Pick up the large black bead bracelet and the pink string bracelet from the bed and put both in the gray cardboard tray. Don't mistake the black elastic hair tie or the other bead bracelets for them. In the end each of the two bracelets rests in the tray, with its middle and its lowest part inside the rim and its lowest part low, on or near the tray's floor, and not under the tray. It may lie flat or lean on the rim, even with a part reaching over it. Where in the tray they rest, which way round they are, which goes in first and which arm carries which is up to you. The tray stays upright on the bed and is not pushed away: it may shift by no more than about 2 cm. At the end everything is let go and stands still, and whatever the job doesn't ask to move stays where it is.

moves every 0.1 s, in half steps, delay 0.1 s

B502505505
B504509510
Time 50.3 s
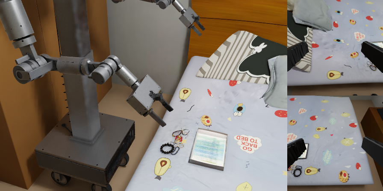C535 R522704501569567474466499406096e393666543 L595718746569567472464498407096e468669799 E500565

B505514514
B507518517
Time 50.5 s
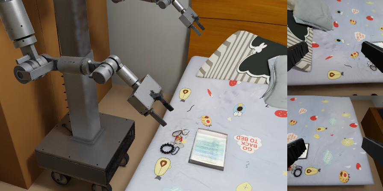C535 R524704502570567475467499406096e394666544 L595718748569567472465498406096e468669800 E500565

B508520518
B508520519
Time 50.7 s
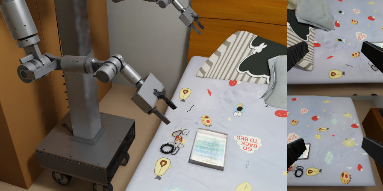C535 R529704507570567476469499405096e398666545 L596718753570567474466498406096e467669803 E500565

B508520519
B508520519
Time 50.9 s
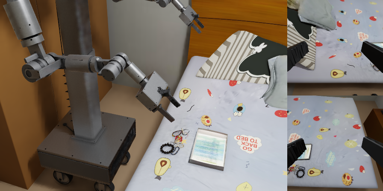C535 R533704511570567477470499405096e401666547 L596718758570567475468498405096e467669806 E500565

B508520519
B509521519
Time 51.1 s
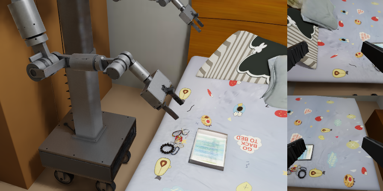C535 R536704514571567478471499404096e404666549 L596718762570567476469498405096e466669808 E500565

B509521519
B509521519
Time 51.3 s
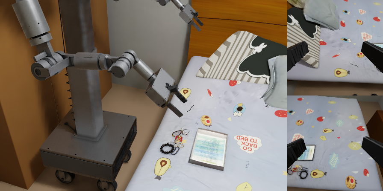C535 R541704519571567479473499404096e409666551 L597718768571567477471498404096e466669812 E500565

B509520520
B509520520
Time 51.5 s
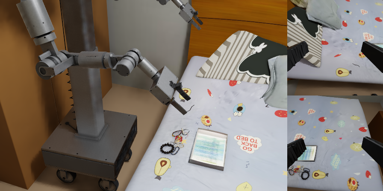C535 R545704522571567480474499403096e412666552 L597718772571567478472498404096e465669814 E500565

B508520520
B508520519
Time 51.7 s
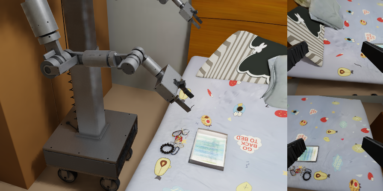C535 R549704526572567481476499403096e415666555 L597718777571567479474498404096e465669817 E500565

B508520519
B509520519
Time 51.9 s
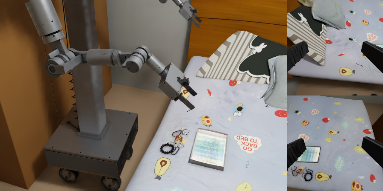C535 R553704530572567483478499403096e419666557 L597718782572567480475498403096e464669819 E500565

B509520519
B509520519
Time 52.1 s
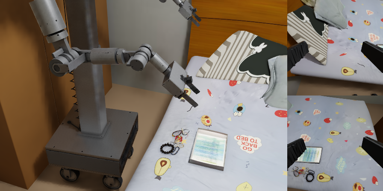C535 R557704535572567484479499402096e423666559 L597718787572567481477498403096e463669822 E500565

B509521519
B509521519
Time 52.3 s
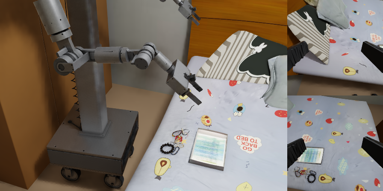C535 R561704539573567485481499402096e426666561 L597718792572567483479498402096e463669825 E500565

B509521520
B509520520
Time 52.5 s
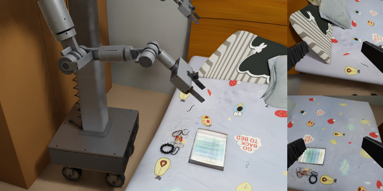C535 R566704545573567486483499401096e431666564 L596718798573567484480498402096e462669829 E500565

B509520520
B508520519
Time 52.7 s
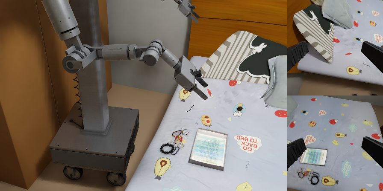C535 R570704549573567488485499401096e434666566 L596718804573567485482498402096e461669832 E500565

B508520519
B508520519
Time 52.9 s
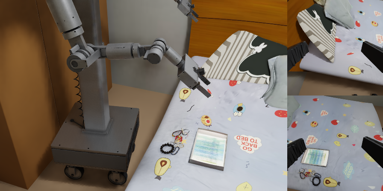C535 R574704554573567489486499401096e438666569 L595718809573567487484498401096e460669834 E500565

B509520519
B509520519
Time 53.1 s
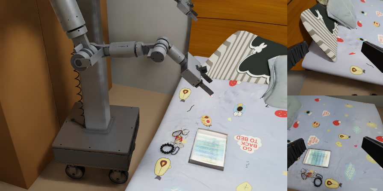C535 R577704559573567490488499401096e441666571 L595718814573567488485498401096e459669837 E500565

B509520519
B509520520
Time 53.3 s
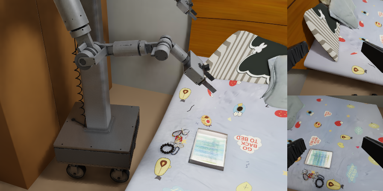C535 R581704563574567491489499401096e445666574 L594718819574567489487498401096e458669840 E500565

B509520520
B509520520
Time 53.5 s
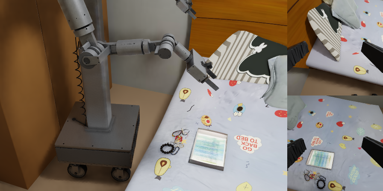C535 R584704568574567492491499400096e448666576 L594718824574567490489498401096e457669843 E500565

B509520520
B509520519
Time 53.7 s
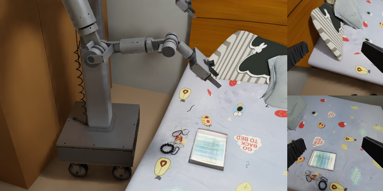C535 R587704572574567493492499400096e451666578 L593718827574567491490498401096e456669845 E500565

B509520519
B509520519
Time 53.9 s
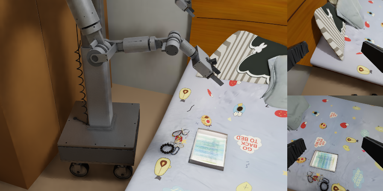C535 R590704577574567495494499400096e454666581 L592718832574567492492498400096e455669847 E500565

B509520519
B509520519
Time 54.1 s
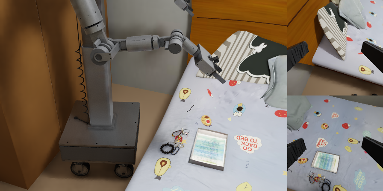C535 R594704583574567496496499400096e458666584 L591718839574567494494498400096e454669851 E500565

B507515515
B505511510
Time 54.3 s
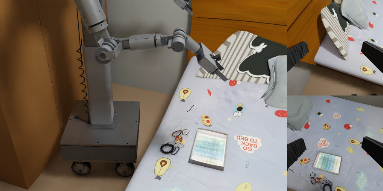C535 R597704587574567497497499400096e460666586 L590718842574567495495498400096e453669853 E500565

B504506506
hold
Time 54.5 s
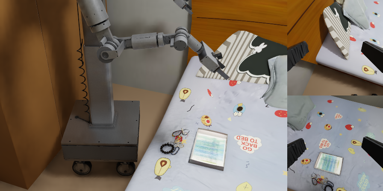C535 R599704590574567498498499400096e462666588 L589718846574567496496498400096e452669855 E500565

hold
hold
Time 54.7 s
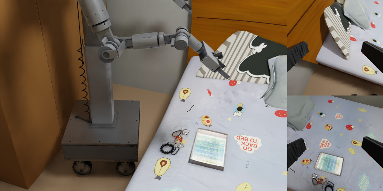C535 R599704591574567498499499400096e463666588 L589718846574567496496498400096e452669855 E500565

hold
R500514500e500514500 L500514500e500514500
R500528500e500528500 L500528500e500528500
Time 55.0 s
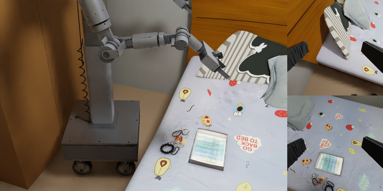C535 R599704591574567498499499400096e463667588 L589719846574567496496498400096e452669855 E500565

R500536500e500536500 L500536500e500536500
R500536500e500536500 L500536500e500536500
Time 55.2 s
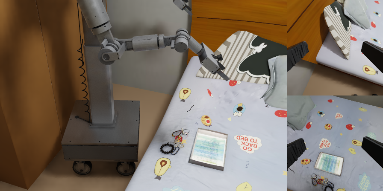C535 R599707591574567498499499400096e463670588 L589722846574567496496498400096e452672855 E500565

R500536500e500536500 L500536500e500536500
R500536500e500536500 L500536500e500536500
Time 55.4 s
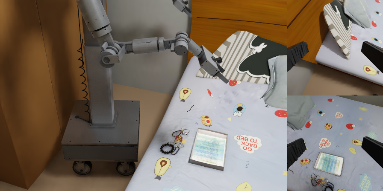C535 R599712591574567498499499400096e463674588 L589726846574567496496498400096e452677855 E500565

R500534500e500534500 L500534500e500534500
R500534500e500534500 L500534500e500534500
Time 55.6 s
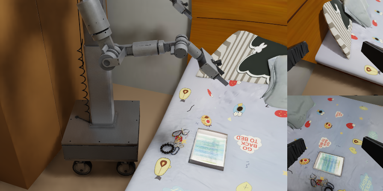C535 R599714591574567498499499400096e463677588 L589729846574567496496498400096e452679855 E500565

R500536500e500536500 L500536500e500536500
R500536500e500536500 L500536500e500536500
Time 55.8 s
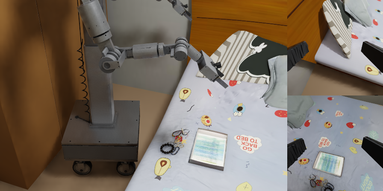C535 R599718591574567498499499400096e463680588 L589732846574567496496498400096e452682855 E500565

R500536500e500536500 L500536500e500536500
R500536500e500536500 L500536500e500536500
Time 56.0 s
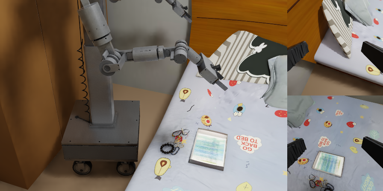C535 R599722591574567498499499400096e463685588 L589736846574567496496498400096e452687855 E500565

R500536500e500536500 L500536500e500536500
R500536500e500536500 L500536500e500536500
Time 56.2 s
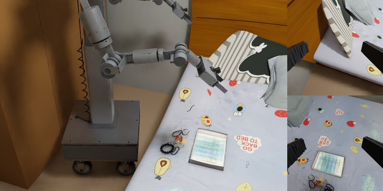C535 R599725591574567498499499400096e463687588 L589739846574567496496498400096e452690855 E500565

R500536500e500536500 L500536500e500536500
R500534500e500534500 L500534500e500534500
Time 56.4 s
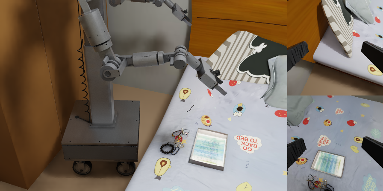C535 R599728591574567498499499400096e463691588 L589743846574567496496498400096e452693855 E500565

R500534500e500534500 L500534500e500534500
R500536500e500536500 L500536500e500536500
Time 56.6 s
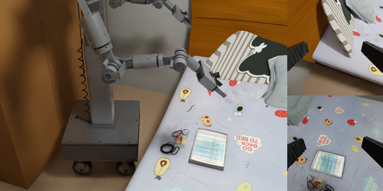C535 R599732591574567498499499400096e463694588 L589746846574567496496498400096e452697855 E500565

R500536500e500536500 L500536500e500536500
R500536500e500536500 L500536500e500536500
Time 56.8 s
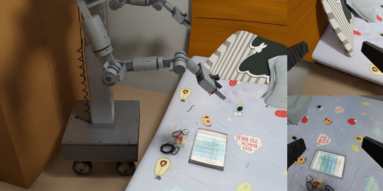C535 R599735591574567498499499400096e463698588 L589750846574567496496498400096e452700855 E500565

R500536500e500536500 L500536500e500536500
R500536500e500536500 L500536500e500536500
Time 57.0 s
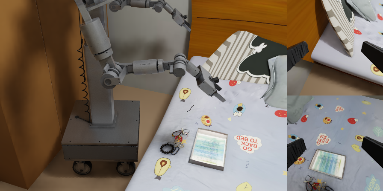C535 R599739591574567498499499400096e463701588 L589753846574567496496498400096e452704855 E500565

R500536500e500536500 L500536500e500536500
R500536500e500534500 L500536500e500534500
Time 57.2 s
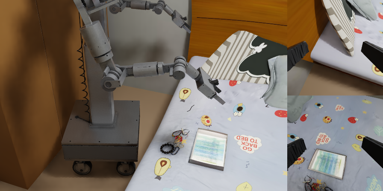C535 R599743591574567498499499400096e463706588 L589757846574567496496498400096e452708855 E500565

R500534500e500534500 L500534500e500534500
R500534500e500536500 L500534500e500536500
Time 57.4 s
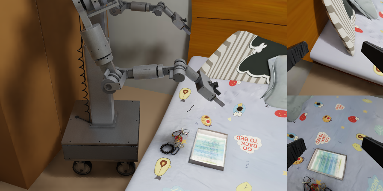C535 R599746591574567498499499400096e463708588 L589760846574567496496498400096e452711855 E500565

R500536500e500536500 L500536500e500536500
R500536500e500536500 L500536500e500536500
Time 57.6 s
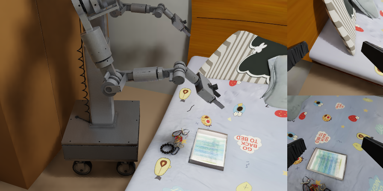C535 R599750591574567498499499400096e463713588 L589764846574567496496498400096e452715855 E500565

R500536500e500536500 L500536500e500536500
R500536500e500536500 L500536500e500536500
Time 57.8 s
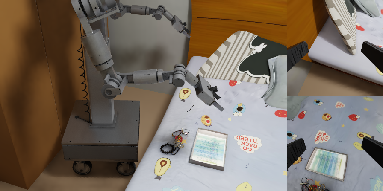C535 R599754591574567498499499400096e463716588 L589768846574567496496498400096e452718855 E500565

R500536500e500536500 L500536500e500536500
R500536500e500536500 L500536500e500536500
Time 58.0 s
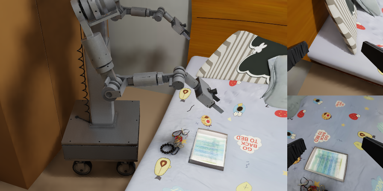C535 R599756591574567498499499400096e463719588 L589771846574567496496498400096e452721855 E500565

R500534500e500534500 L500536500e500534500
R500534500e500534500 L500536500e500534500
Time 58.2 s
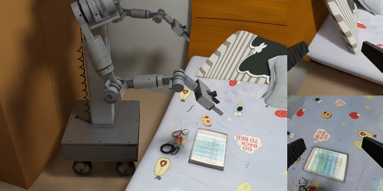C535 R599761591574567498499499400096e463723588 L589775846574567496496498400096e452725855 E500565

R500536500e500536500 L500534500e500536500
R500536500e500536500 L500534500e500536500
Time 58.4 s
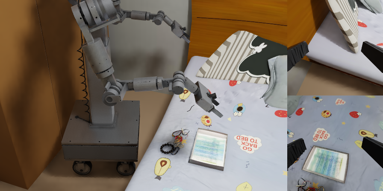C535 R599763591574567498499499400096e463726588 L589778846574567496496498400096e452728855 E500565

R500536500e500536500 L500536500e500536500
R500536500e500536500 L500536500e500536500
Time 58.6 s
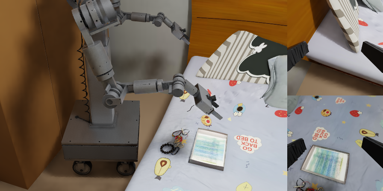C535 R599768591574567498499499400096e463730588 L589782846574567496496498400096e452732855 E500565

R500536500e500536500 L500536500e500536500
R500534500e500534500 L500536500e500534500
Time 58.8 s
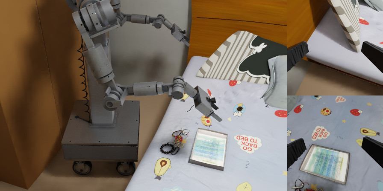C535 R599770591574567498499499400096e463733588 L589785846574567496496498400096e452735855 E500565

R500536500e500536500 L500536500e500536500
R500536500e500536500 L500534500e500536500
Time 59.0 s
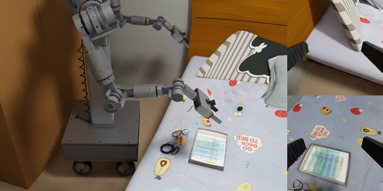C535 R599774591574567498499499400096e463736588 L589788846574567496496498400096e452739855 E500565

R500536500e500536500 L500536500e500536500
R500534500e500534500 L500536500e500534500
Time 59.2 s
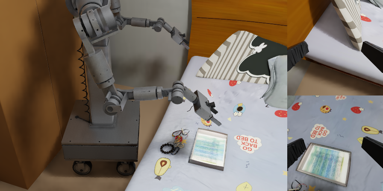C535 R599778591574567498499499400096e463741588 L589792846574567496496498400096e452743855 E500565

R500536500e500536500 L500536500e500536500
R500536500e500536500 L500534500e500536500
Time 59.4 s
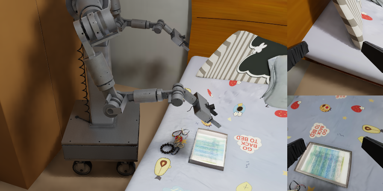C535 R599781591574567498499499400096e463743588 L589795846574567496496498400096e452746855 E500565

R500536500e500536500 L500536500e500536500
R500536500e500536500 L500536500e500536500
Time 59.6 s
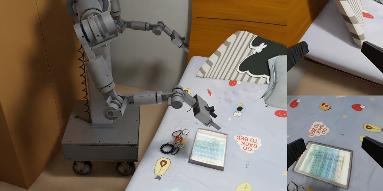C535 R599784591574567498499499400096e463747588 L589799846574567496496498400096e452749855 E500565

R500536500e500536500 L500536500e500536500
R500536500e500534500 L500534500e500534500
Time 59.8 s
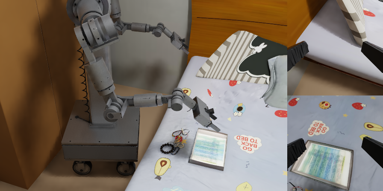C535 R599789591574567498499499400096e463751588 L589803846574567496496498400096e452753855 E500565

R500534500e500534500 L500534500e500534500
R500534500e500536500 L500536500e500536500
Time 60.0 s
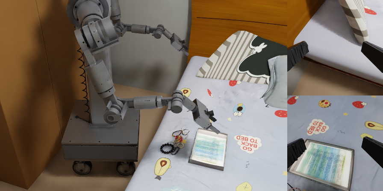C535 R599792591574567498499499400096e463755588 L589806846574567496496498400096e452757855 E500565

R500536500e500536500 L500536500e500536500
R500524500e500524500 L500524500e500524500
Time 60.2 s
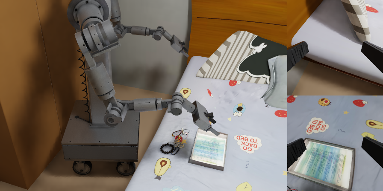C535 R599796591574567498499499400096e463758588 L589810846574567496496498400096e452760855 E500565

R500512500e500512500 L500512500e500512500
R500506500e500508500 L500506500e500508500
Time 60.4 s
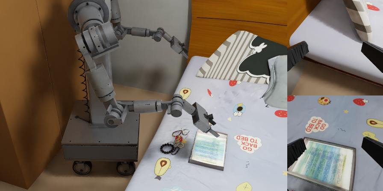C535 R599797591574567498498499400096e463759588 L589811846574567496496498400096e452761855 E500565

R500506500e500508500 L500506500e500508500
R500506500e500510500 L500506500e500510500
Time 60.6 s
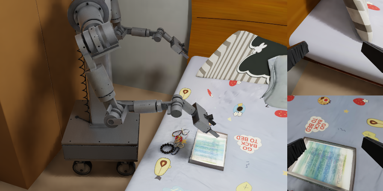C535 R599797591574567498498499400096e463759588 L589812846574567496496498400096e452761855 E500565

R500506500e500512500 L500504500e500512502
R500506500e500510500 L500506500e500510502
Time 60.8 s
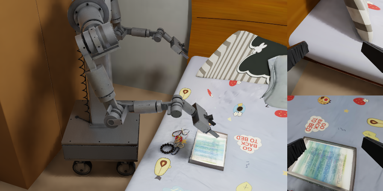C535 R599798591574567498499499400096e463760588 L589812846574567496496498400096e452762855 E500565

R500504500e500508500 L500506500e500508500
R500506500e500510500 L500506500e500510500
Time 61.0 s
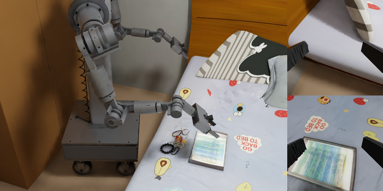C535 R599798591574567498498499400096e463760588 L589813846574567496496498400096e452763855 E500565

R500506500e500512500 L500506500e500512500
R500506500e500508500 L500506500e500508500
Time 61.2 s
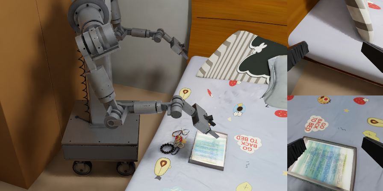C535 R599799591574567498499499400096e463761588 L589813846574567496496498400096e452763855 E500565

R500506500e500506500 L500504500e500506500
R500506500e500508500 L500506500e500508500
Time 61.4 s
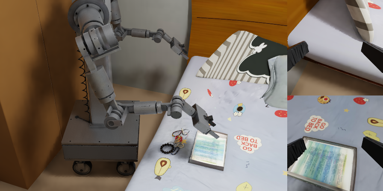C535 R599799591574567498498499400096e463761588 L589813846574567496496498400096e452764855 E500565

R500506500e500510500 L500506500e500510502
R500506500e500512498 L500506500e500512502
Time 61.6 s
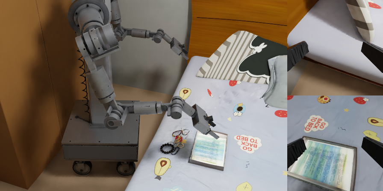C535 R599800591574567498498499400096e463762588 L589814846574567496496498400096e452764855 E500565

R500506500e500510498 L500506500e500510500
R500504500e500506500 L500506500e500506500
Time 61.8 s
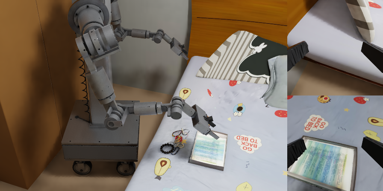C535 R599800591574567498499498400096e463762588 L590814846574567496496498400096e452765855 E500565

R500506500e500508500 L500506500e500508500
R500504500e500508500 Le500508500
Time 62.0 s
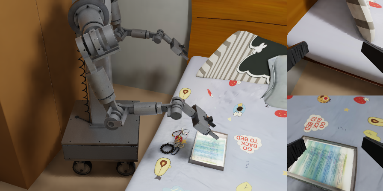C535 R599801590574567498498499400096e463762588 L589815846574567496496498400096e452765855 E500565

Re500508500 Le500508502
Re500508500 Le500508502
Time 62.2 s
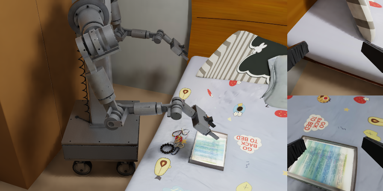C535 R599801591574567498498499400096e463762588 L589815846574567496496498400096e452765855 E500565

Re500508500 Le500508500
Re500508500 Le500508500
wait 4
R486506504498496504486
R472512511496492508486
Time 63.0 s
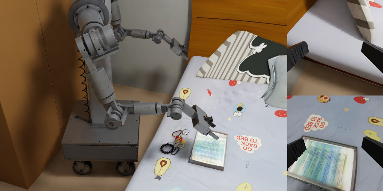C535 R598801591573568499500498400087e462762588 L589815846574567496496498400096e452765855 E500565

R442524520492484514482
R415534528491476520486
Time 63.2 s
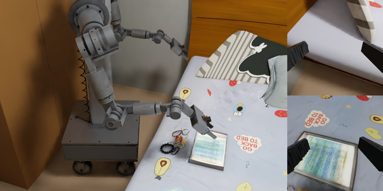C535 R592804594570572501506496400074e460763586 L589815846574567496496498400096e452765855 E500565

R395544533487470528482
R385550535485464532485
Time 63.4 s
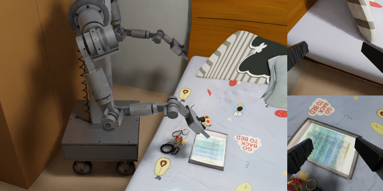C535 R584807596564577504515493401066e457763583 L589815846574567496496498400096e452765855 E500565

R383550537485462534481
R381552535483460536485
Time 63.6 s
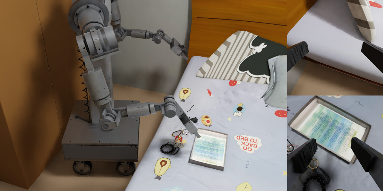C535 R571813600552585508530491405053e454763580 L589815846574567496496498400096e452765855 E500565

R383552537481458537481
R383554537481458537485
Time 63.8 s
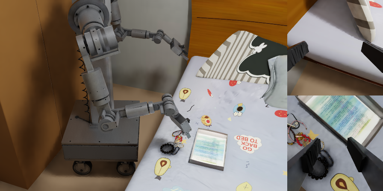C535 R558818604538592509545490412040e452763577 L589815846574567496496498400096e452765855 E500565

R391554535485462534495
R395556533485464532500
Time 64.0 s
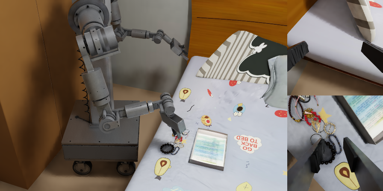C535 R545824608524597507560491420031e452763576 L589815846574567496496498400096e452765855 E500565

R415552528487468526500
R435546522489474522500
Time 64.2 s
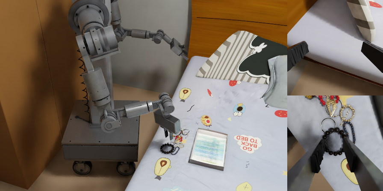C535 R534830612511599504571495430030e452763577 L589815846574567496496498400096e452765855 E500565

R460534513492482516500
R480522509496488510500
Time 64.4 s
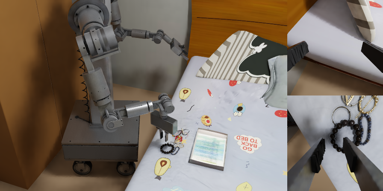C535 R528835614502600501578498437030e453763578 L589815846574567496496498400096e452765855 E500565

R492510504498494506500
hold
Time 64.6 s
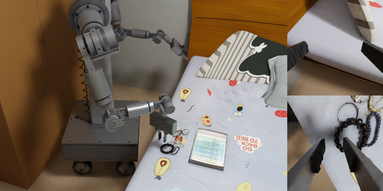C535 R527837614500600500579500439030e454763579 L589815846574567496496498400096e452765855 E500565

hold
hold
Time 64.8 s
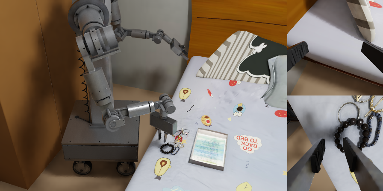C535 R527837614500600500579500439030e454763579 L589815846574567496496498400096e452765855 E500565

hold
R500508496498500498500
R500516492
R500528492496502496500
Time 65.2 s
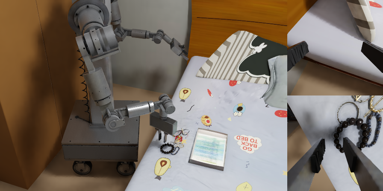C535 R527838614501600499580499439030e454763579 L589815846574567496496498400096e452765855 E500565

R502534490494502494500
R500532494494500496500
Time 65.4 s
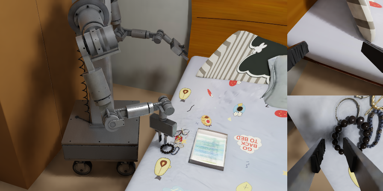C535 R527842612503600497579495439030e453763579 L589815846574567496496498400096e452765855 E500565

R500530498
R500524500
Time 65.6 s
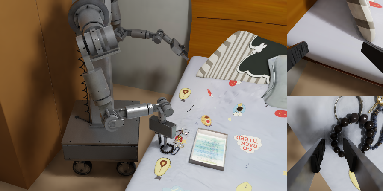C535 R527845612504600495579494439030e452763579 L589815846574567496496498400096e452765855 E500565

R500518498
R500512498
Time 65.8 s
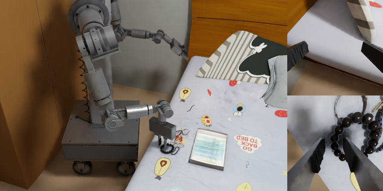C535 R527846612504600495579494439030e452764580 L589815846574567496496498400096e452765855 E500565

R500506500
R500504500498500500478
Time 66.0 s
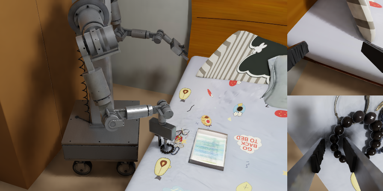C535 R527848612504600495579494439030e452764580 L589815846574567496496498400096e452765855 E500565

R500502500498500498478
R500500500500502500493
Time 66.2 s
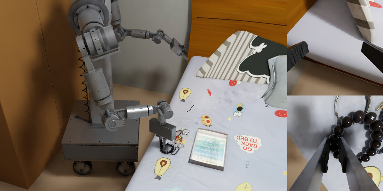C535 R527848612504600494579493439015e452764580 L589815846574567496496498400096e452765855 E500565

R500500500500502500494
R502500500500500500494
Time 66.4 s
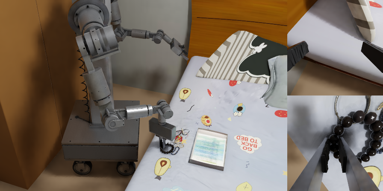C535 R527848612504600494579493439015e452764580 L589815846574567496496498400096e452765855 E500565

hold
R500492500
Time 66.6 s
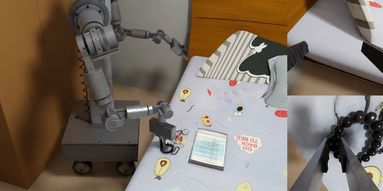C535 R527848612504600494579493439015e452764580 L589815846574567496496498400096e452765855 E500565

R500482500
R506462498
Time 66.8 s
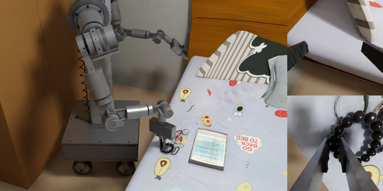C535 R527846612504600494579493439015e453764580 L589815846574567496496498400096e452765855 E500565

R510446498
R522440495
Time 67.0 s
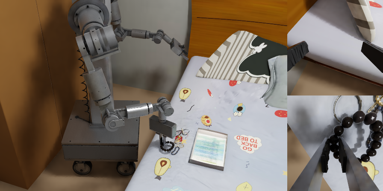C535 R528840612504600494579494439015e454763579 L589815846574567496496498400096e452765855 E500565

R530438491
R526456493
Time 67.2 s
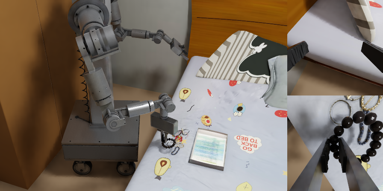C535 R531833611504600494579494439015e456763579 L589815846574567496496498400096e452765855 E500565

R520476495
R510490498
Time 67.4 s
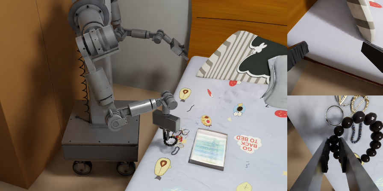C535 R533831611504600494579493439015e458763579 L589815846574567496496498400096e452765855 E500565

R504498500
hold
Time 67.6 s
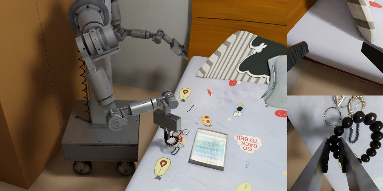C535 R533830610504600494579493439015e459762579 L589815846574567496496498400096e452765855 E500565

hold
R514498496
R528498493
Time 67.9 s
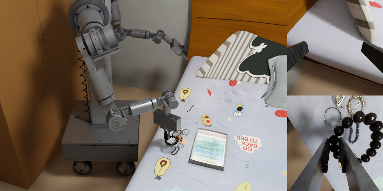C535 R534830610504600494579493439015e459762579 L589815846574567496496498400096e452765855 E500565

R560494484502500498490
R587492478
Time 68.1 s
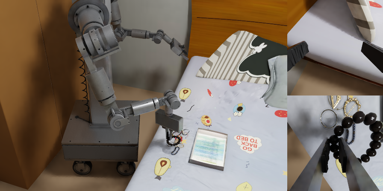C535 R538830609504600495579493439015e463762579 L590815846574567496496498400096e452765855 E500565

R609494471
R623496469
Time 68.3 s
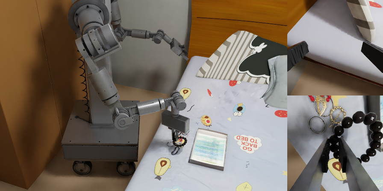C535 R548829606505600495579493439015e470760580 L590815846574567496496498400096e452765855 E500565

R619502469502502498490
R611508471
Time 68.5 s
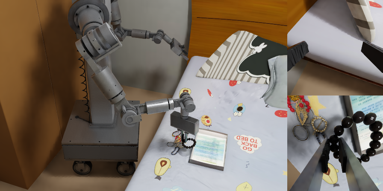C535 R564830602505600496579493439015e483756582 L590815846574567496496498400096e452765855 E500565

R595518476502500498490
R584526480
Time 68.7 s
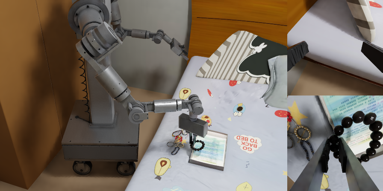C535 R575832599506600496579493439014e492752584 L589815846574567496496498400096e452765855 E500565

R560536486504500498490
R544542493
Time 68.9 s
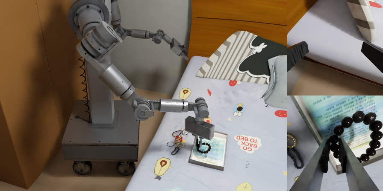C535 R581835598507600497579493439014e497749586 L589815846574567496496498400096e452765855 E500565

R522542495
R508534500
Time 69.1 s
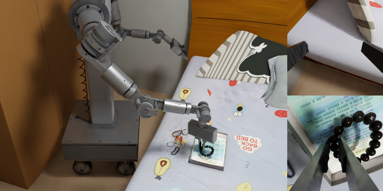C535 R585840597507600498579493439014e501746587 L589815846574567496496498400096e452765855 E500565

R502526500
R500516500
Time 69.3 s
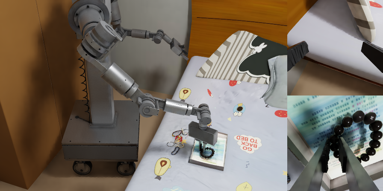C535 R585843597507600498579493439014e502746588 L589815846574567496496498400096e452765855 E500565

R500508500502500498514
R500506500502500498513
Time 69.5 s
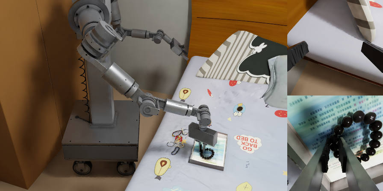C535 R585844597507600498579493439018e502746588 L589815846574567496496498400096e452765855 E500565

R500504500
hold
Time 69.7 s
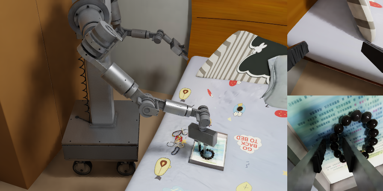C535 R585845597508600499579493439027e502746588 L589815846574567496496498400096e452765855 E500565

hold
hold
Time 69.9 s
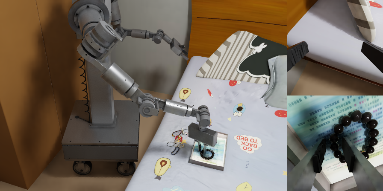C535 R585845597508600499579493439027e502746588 L589815846574567496496498400096e452765855 E500565

R498490502
R496480504498498502500
R492458516498496502500
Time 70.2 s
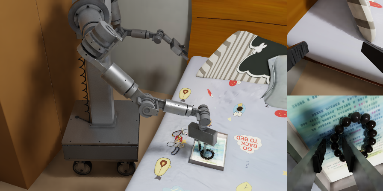C535 R585842598507600498579493439027e501746588 L589815846574567496496498400096e452765855 E500565

R489440530500494502500
R475438559500486502500
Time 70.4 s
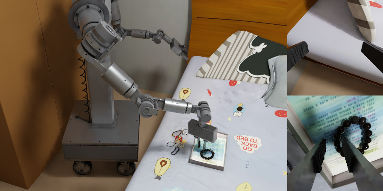C535 R584837600507600498580494441027e500747588 L589815846574567496496498400096e452765855 E500565

R466440583500480504500
R459460601500476504494
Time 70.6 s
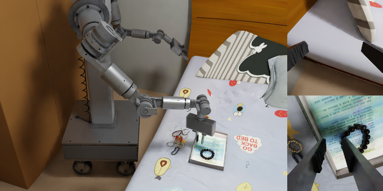C535 R581831607505600499584495446027e498749590 L589815846574567496496498400096e452765855 E500565

R455480611500474504494
R455506605500474506500
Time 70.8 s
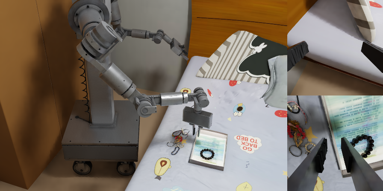C535 R575827621503600499590497456022e496750595 L589815846574567496496498400096e452765855 E500565

R459522599500474506500
R470538569500480504500
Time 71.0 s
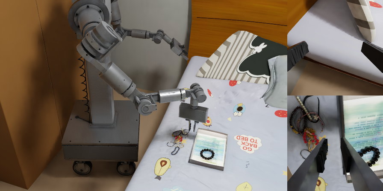C535 R570829632501600499594499465022e495751600 L589815846574567496496498400096e452765855 E500565

R483550542500484504500
R490540518500492502500
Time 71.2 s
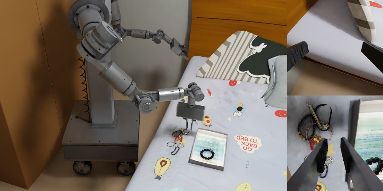C535 R569833636500600499595499470022e495751603 L589815846574567496496498400096e452765855 E500565

R498526506
R498514500
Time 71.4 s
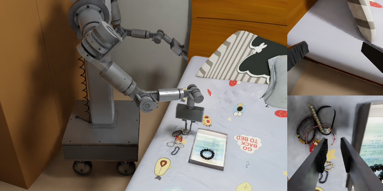C535 R568837637500600499596500472022e495751604 L589815846574567496496498400096e452765855 E500565

hold
hold
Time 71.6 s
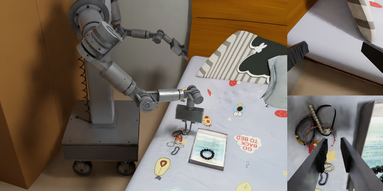C535 R568837637500600499596500472022e495751605 L589815846574567496496498400096e452765855 E500565

hold
R500510496
R500518492500498500500
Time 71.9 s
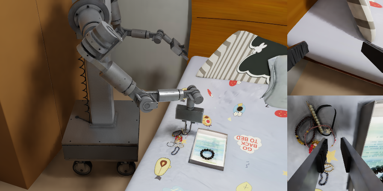C535 R568838637500600499596500472022e495751605 L589815846574567496496498400096e452765855 E500565

R500524492
R500530494500498500500
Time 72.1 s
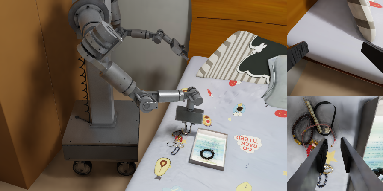C535 R568841636500600499596500472022e495751604 L589815846574567496496498400096e452765855 E500565

R500526498502498500495
R500520500502498502495
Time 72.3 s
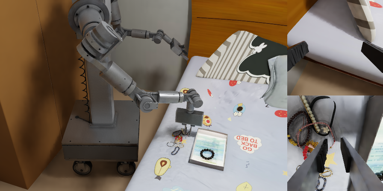C535 R568844636500600500596500473019e496751604 L589815846574567496496498400096e452765855 E500565

R500514500
R500508500
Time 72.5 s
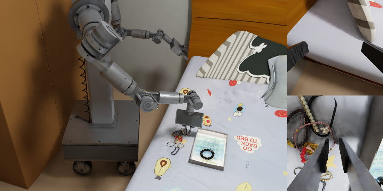C535 R568845635500600500596501474017e496751605 L589815846574567496496498400096e452765855 E500565

R500504500500500500495
R500500500500500500495
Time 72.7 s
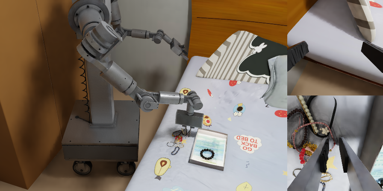C535 R568846635499600500596501474014e496750605 L589815846574567496496498400096e452765855 E500565

R500500502500500500494
R500500500500500500495
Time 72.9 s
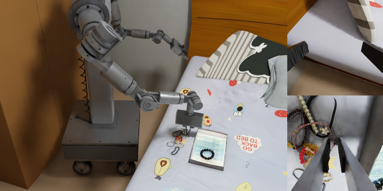C535 R568846636499600500596501474011e496750605 L589815846574567496496498400096e452765855 E500565

R500500500500500500495
R500500500500500500495
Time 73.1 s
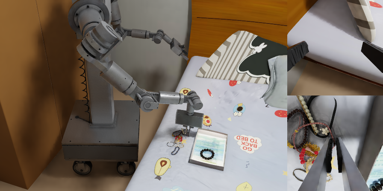C535 R568846636499600500596501474005e496750605 L589815846574567496496498400096e452765855 E500565

hold
hold
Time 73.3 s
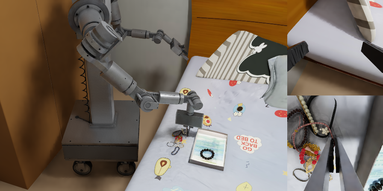C535 R568846636499600500596501474002e496750605 L589815846574567496496498400096e452765855 E500565

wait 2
R502500500504504498507
R504498500508508496500
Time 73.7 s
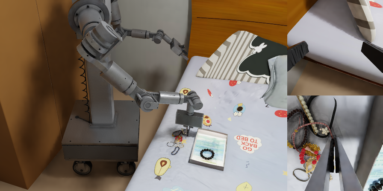C535 R568846636500600501596500473002e496751605 L589815846574567496496498400096e452765855 E500565

R506498498512512496500
R506496498514514496500
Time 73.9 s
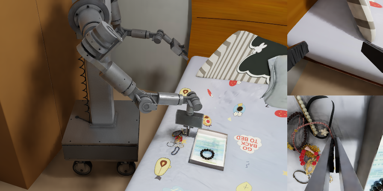C535 R569845636502600506595500469002e494752603 L589815846574567496496498400096e452765855 E500565

R506496502510510496500
R508496504506506498500
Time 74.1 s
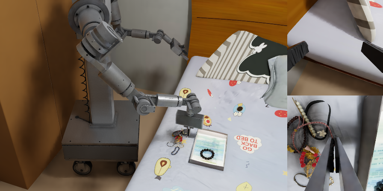C535 R570845636504599509594500466002e493753601 L589815846574567496496498400096e452765855 E500565

R508490504
R506486504
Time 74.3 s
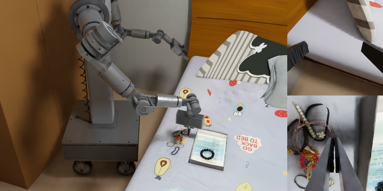C535 R570844636504599511593500464002e492753601 L590815846574567496496498400096e452765855 E500565

R504486504
R502488502
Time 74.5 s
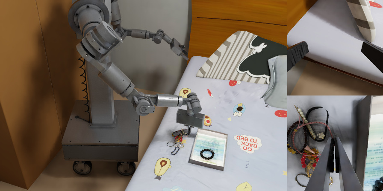C535 R571843637504599511593500464002e493752601 L590815846574567496496498400096e452765855 E500565

R500494500
hold
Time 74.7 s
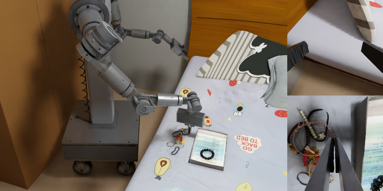C535 R571841637504599511593500464002e493753601 L590815846574567496496498400096e452765855 E500565

hold
hold
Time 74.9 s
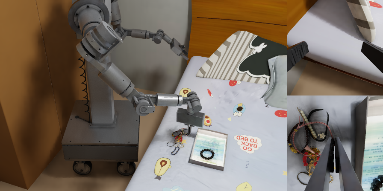C535 R571841637504599511593500464002e493753601 L590815846574567496496498400096e452765855 E500565

R502490500
R502478498500502500500
R512456490500518498500
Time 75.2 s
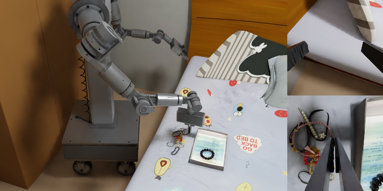C535 R571840637504599511593500464002e493753601 L589815846574567496496498400096e452765855 E500565

R520440483502532496500
R543436461504548496500
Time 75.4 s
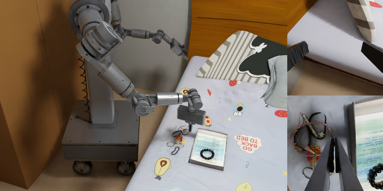C535 R572834635506599511589499455002e492753600 L589815846574567496496498400096e452765855 E500565

R564440438504560496500
R576468428506568494500
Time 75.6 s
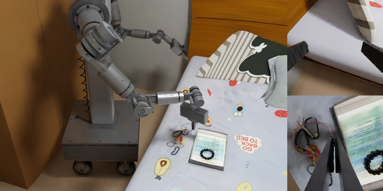C535 R578828630510599511578499438002e493752598 L589815846574567496496498400096e452765855 E500565

R580496424506574494500
R566522436506572494500
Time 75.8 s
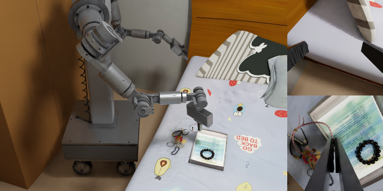C535 R586825622515598509558499419002e496750597 L590815846574567496496498400096e452765855 E500565

R555540449506570494500
R533550465504560496500
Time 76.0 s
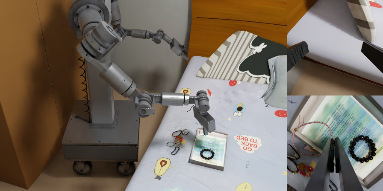C535 R593829615520598507534500406002e498749597 L590815846574567496496498400096e452765855 E500565

R521552479504550496500
R510546492504532498500
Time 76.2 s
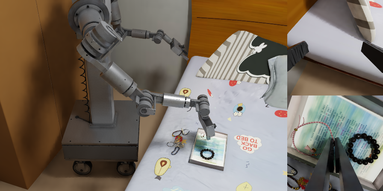C535 R597834612523597503512501401002e500747598 L590815846574567496496498400096e452765855 E500565

R502538498502518500500
R502526500500508500500
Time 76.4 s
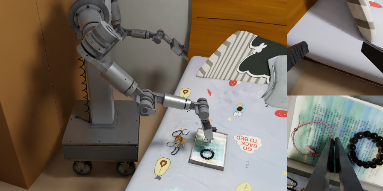C535 R597840611524597502501502400002e501747599 L590815846574567496496498400096e452765855 E500565

R500516502
R500508500500500500519
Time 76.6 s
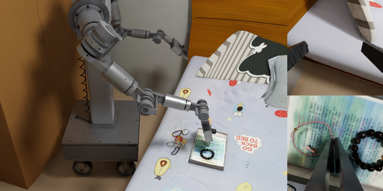C535 R597841611524597502500502400002e502746599 L590815846574567496496498400096e452765855 E500565

R500506500500500500519
R502504500500500500505
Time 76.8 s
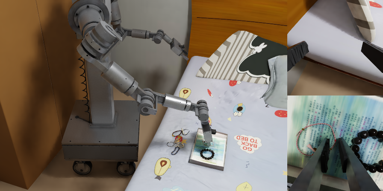C535 R597842611524597502500502400018e502746599 L590815846574567496496498400096e452765855 E500565

R500500500
hold
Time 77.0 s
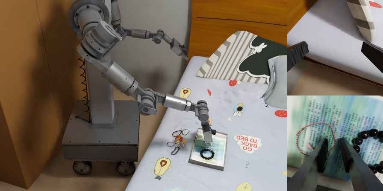C535 R598842611524597502500502400021e502746599 L590815846574567496496498400096e452765855 E500565

hold
R500492500
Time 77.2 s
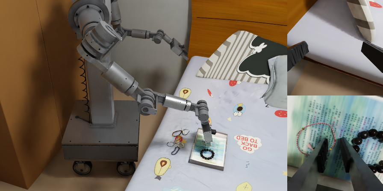C535 R597842611524597502500502400021e502746599 L590815846574567496496498400096e452765855 E500565

R500484502
R498464502
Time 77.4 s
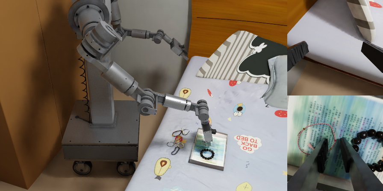C535 R597840611524597502500502400021e501746599 L590815846574567496496498400096e452765855 E500565

R496444502
R490422504
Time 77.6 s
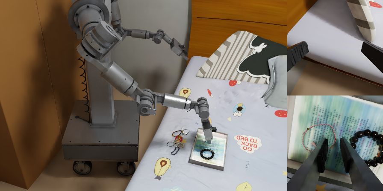C535 R597836611523597502500502400021e500747599 L590815846574567496496498400096e452765855 E500565

R486406504
R482414506
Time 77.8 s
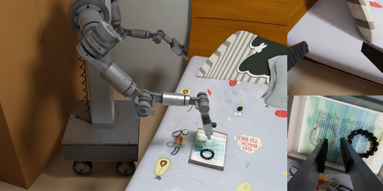C535 R596827612523597502500502400021e498749599 L590815846574567496496498400096e452765855 E500565

R478428509
R482452506
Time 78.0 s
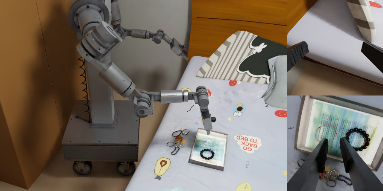C535 R593816613523597502500502400021e496750599 L590815846574567496496498400096e452765855 E500565

R488472504
R494488502
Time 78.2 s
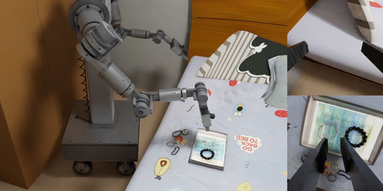C535 R592813613524597502500502400021e495751599 L590815846574567496496498400096e452765855 E500565

hold
hold
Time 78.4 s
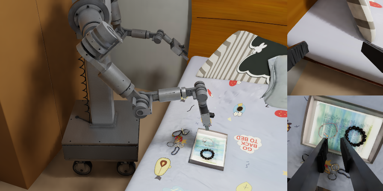C535 R592812613524597502500502400021e495751599 L590815846574567496496498400096e452765855 E500565

hold
hold
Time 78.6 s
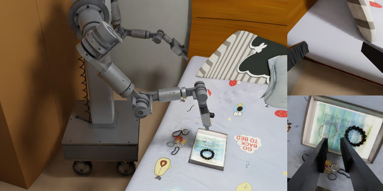C535 R592812613524597502500502400021e495751599 L590815846574567496496498400096e452765855 E500565

hold
hold
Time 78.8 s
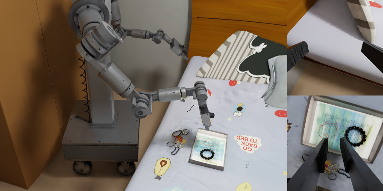C535 R592812613524597502500502400021e495751599 L590815846574567496496498400096e452765855 E500565

hold
hold
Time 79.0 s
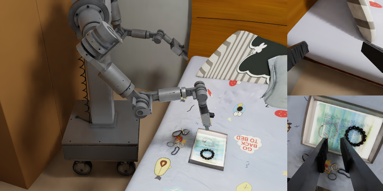C535 R592812613524597502500502400021e495751599 L590815846574567496496498400096e452765855 E500565

hold
hold
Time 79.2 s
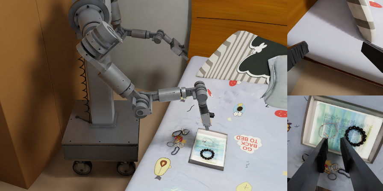C535 R592812613524597502500502400021e495751599 L590815846574567496496498400096e452765855 E500565

hold
hold
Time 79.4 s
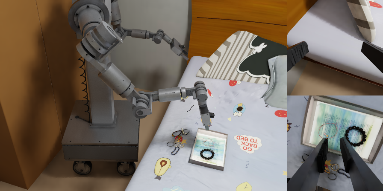C535 R592812613524597502500502400021e495751599 L590815846574567496496498400096e452765855 E500565

hold
hold
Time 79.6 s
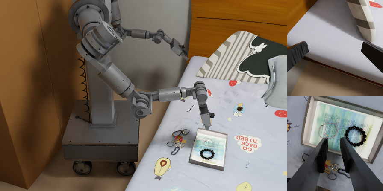C535 R592812613524597502500502400021e495751599 L590815846574567496496498400096e452765855 E500565

done
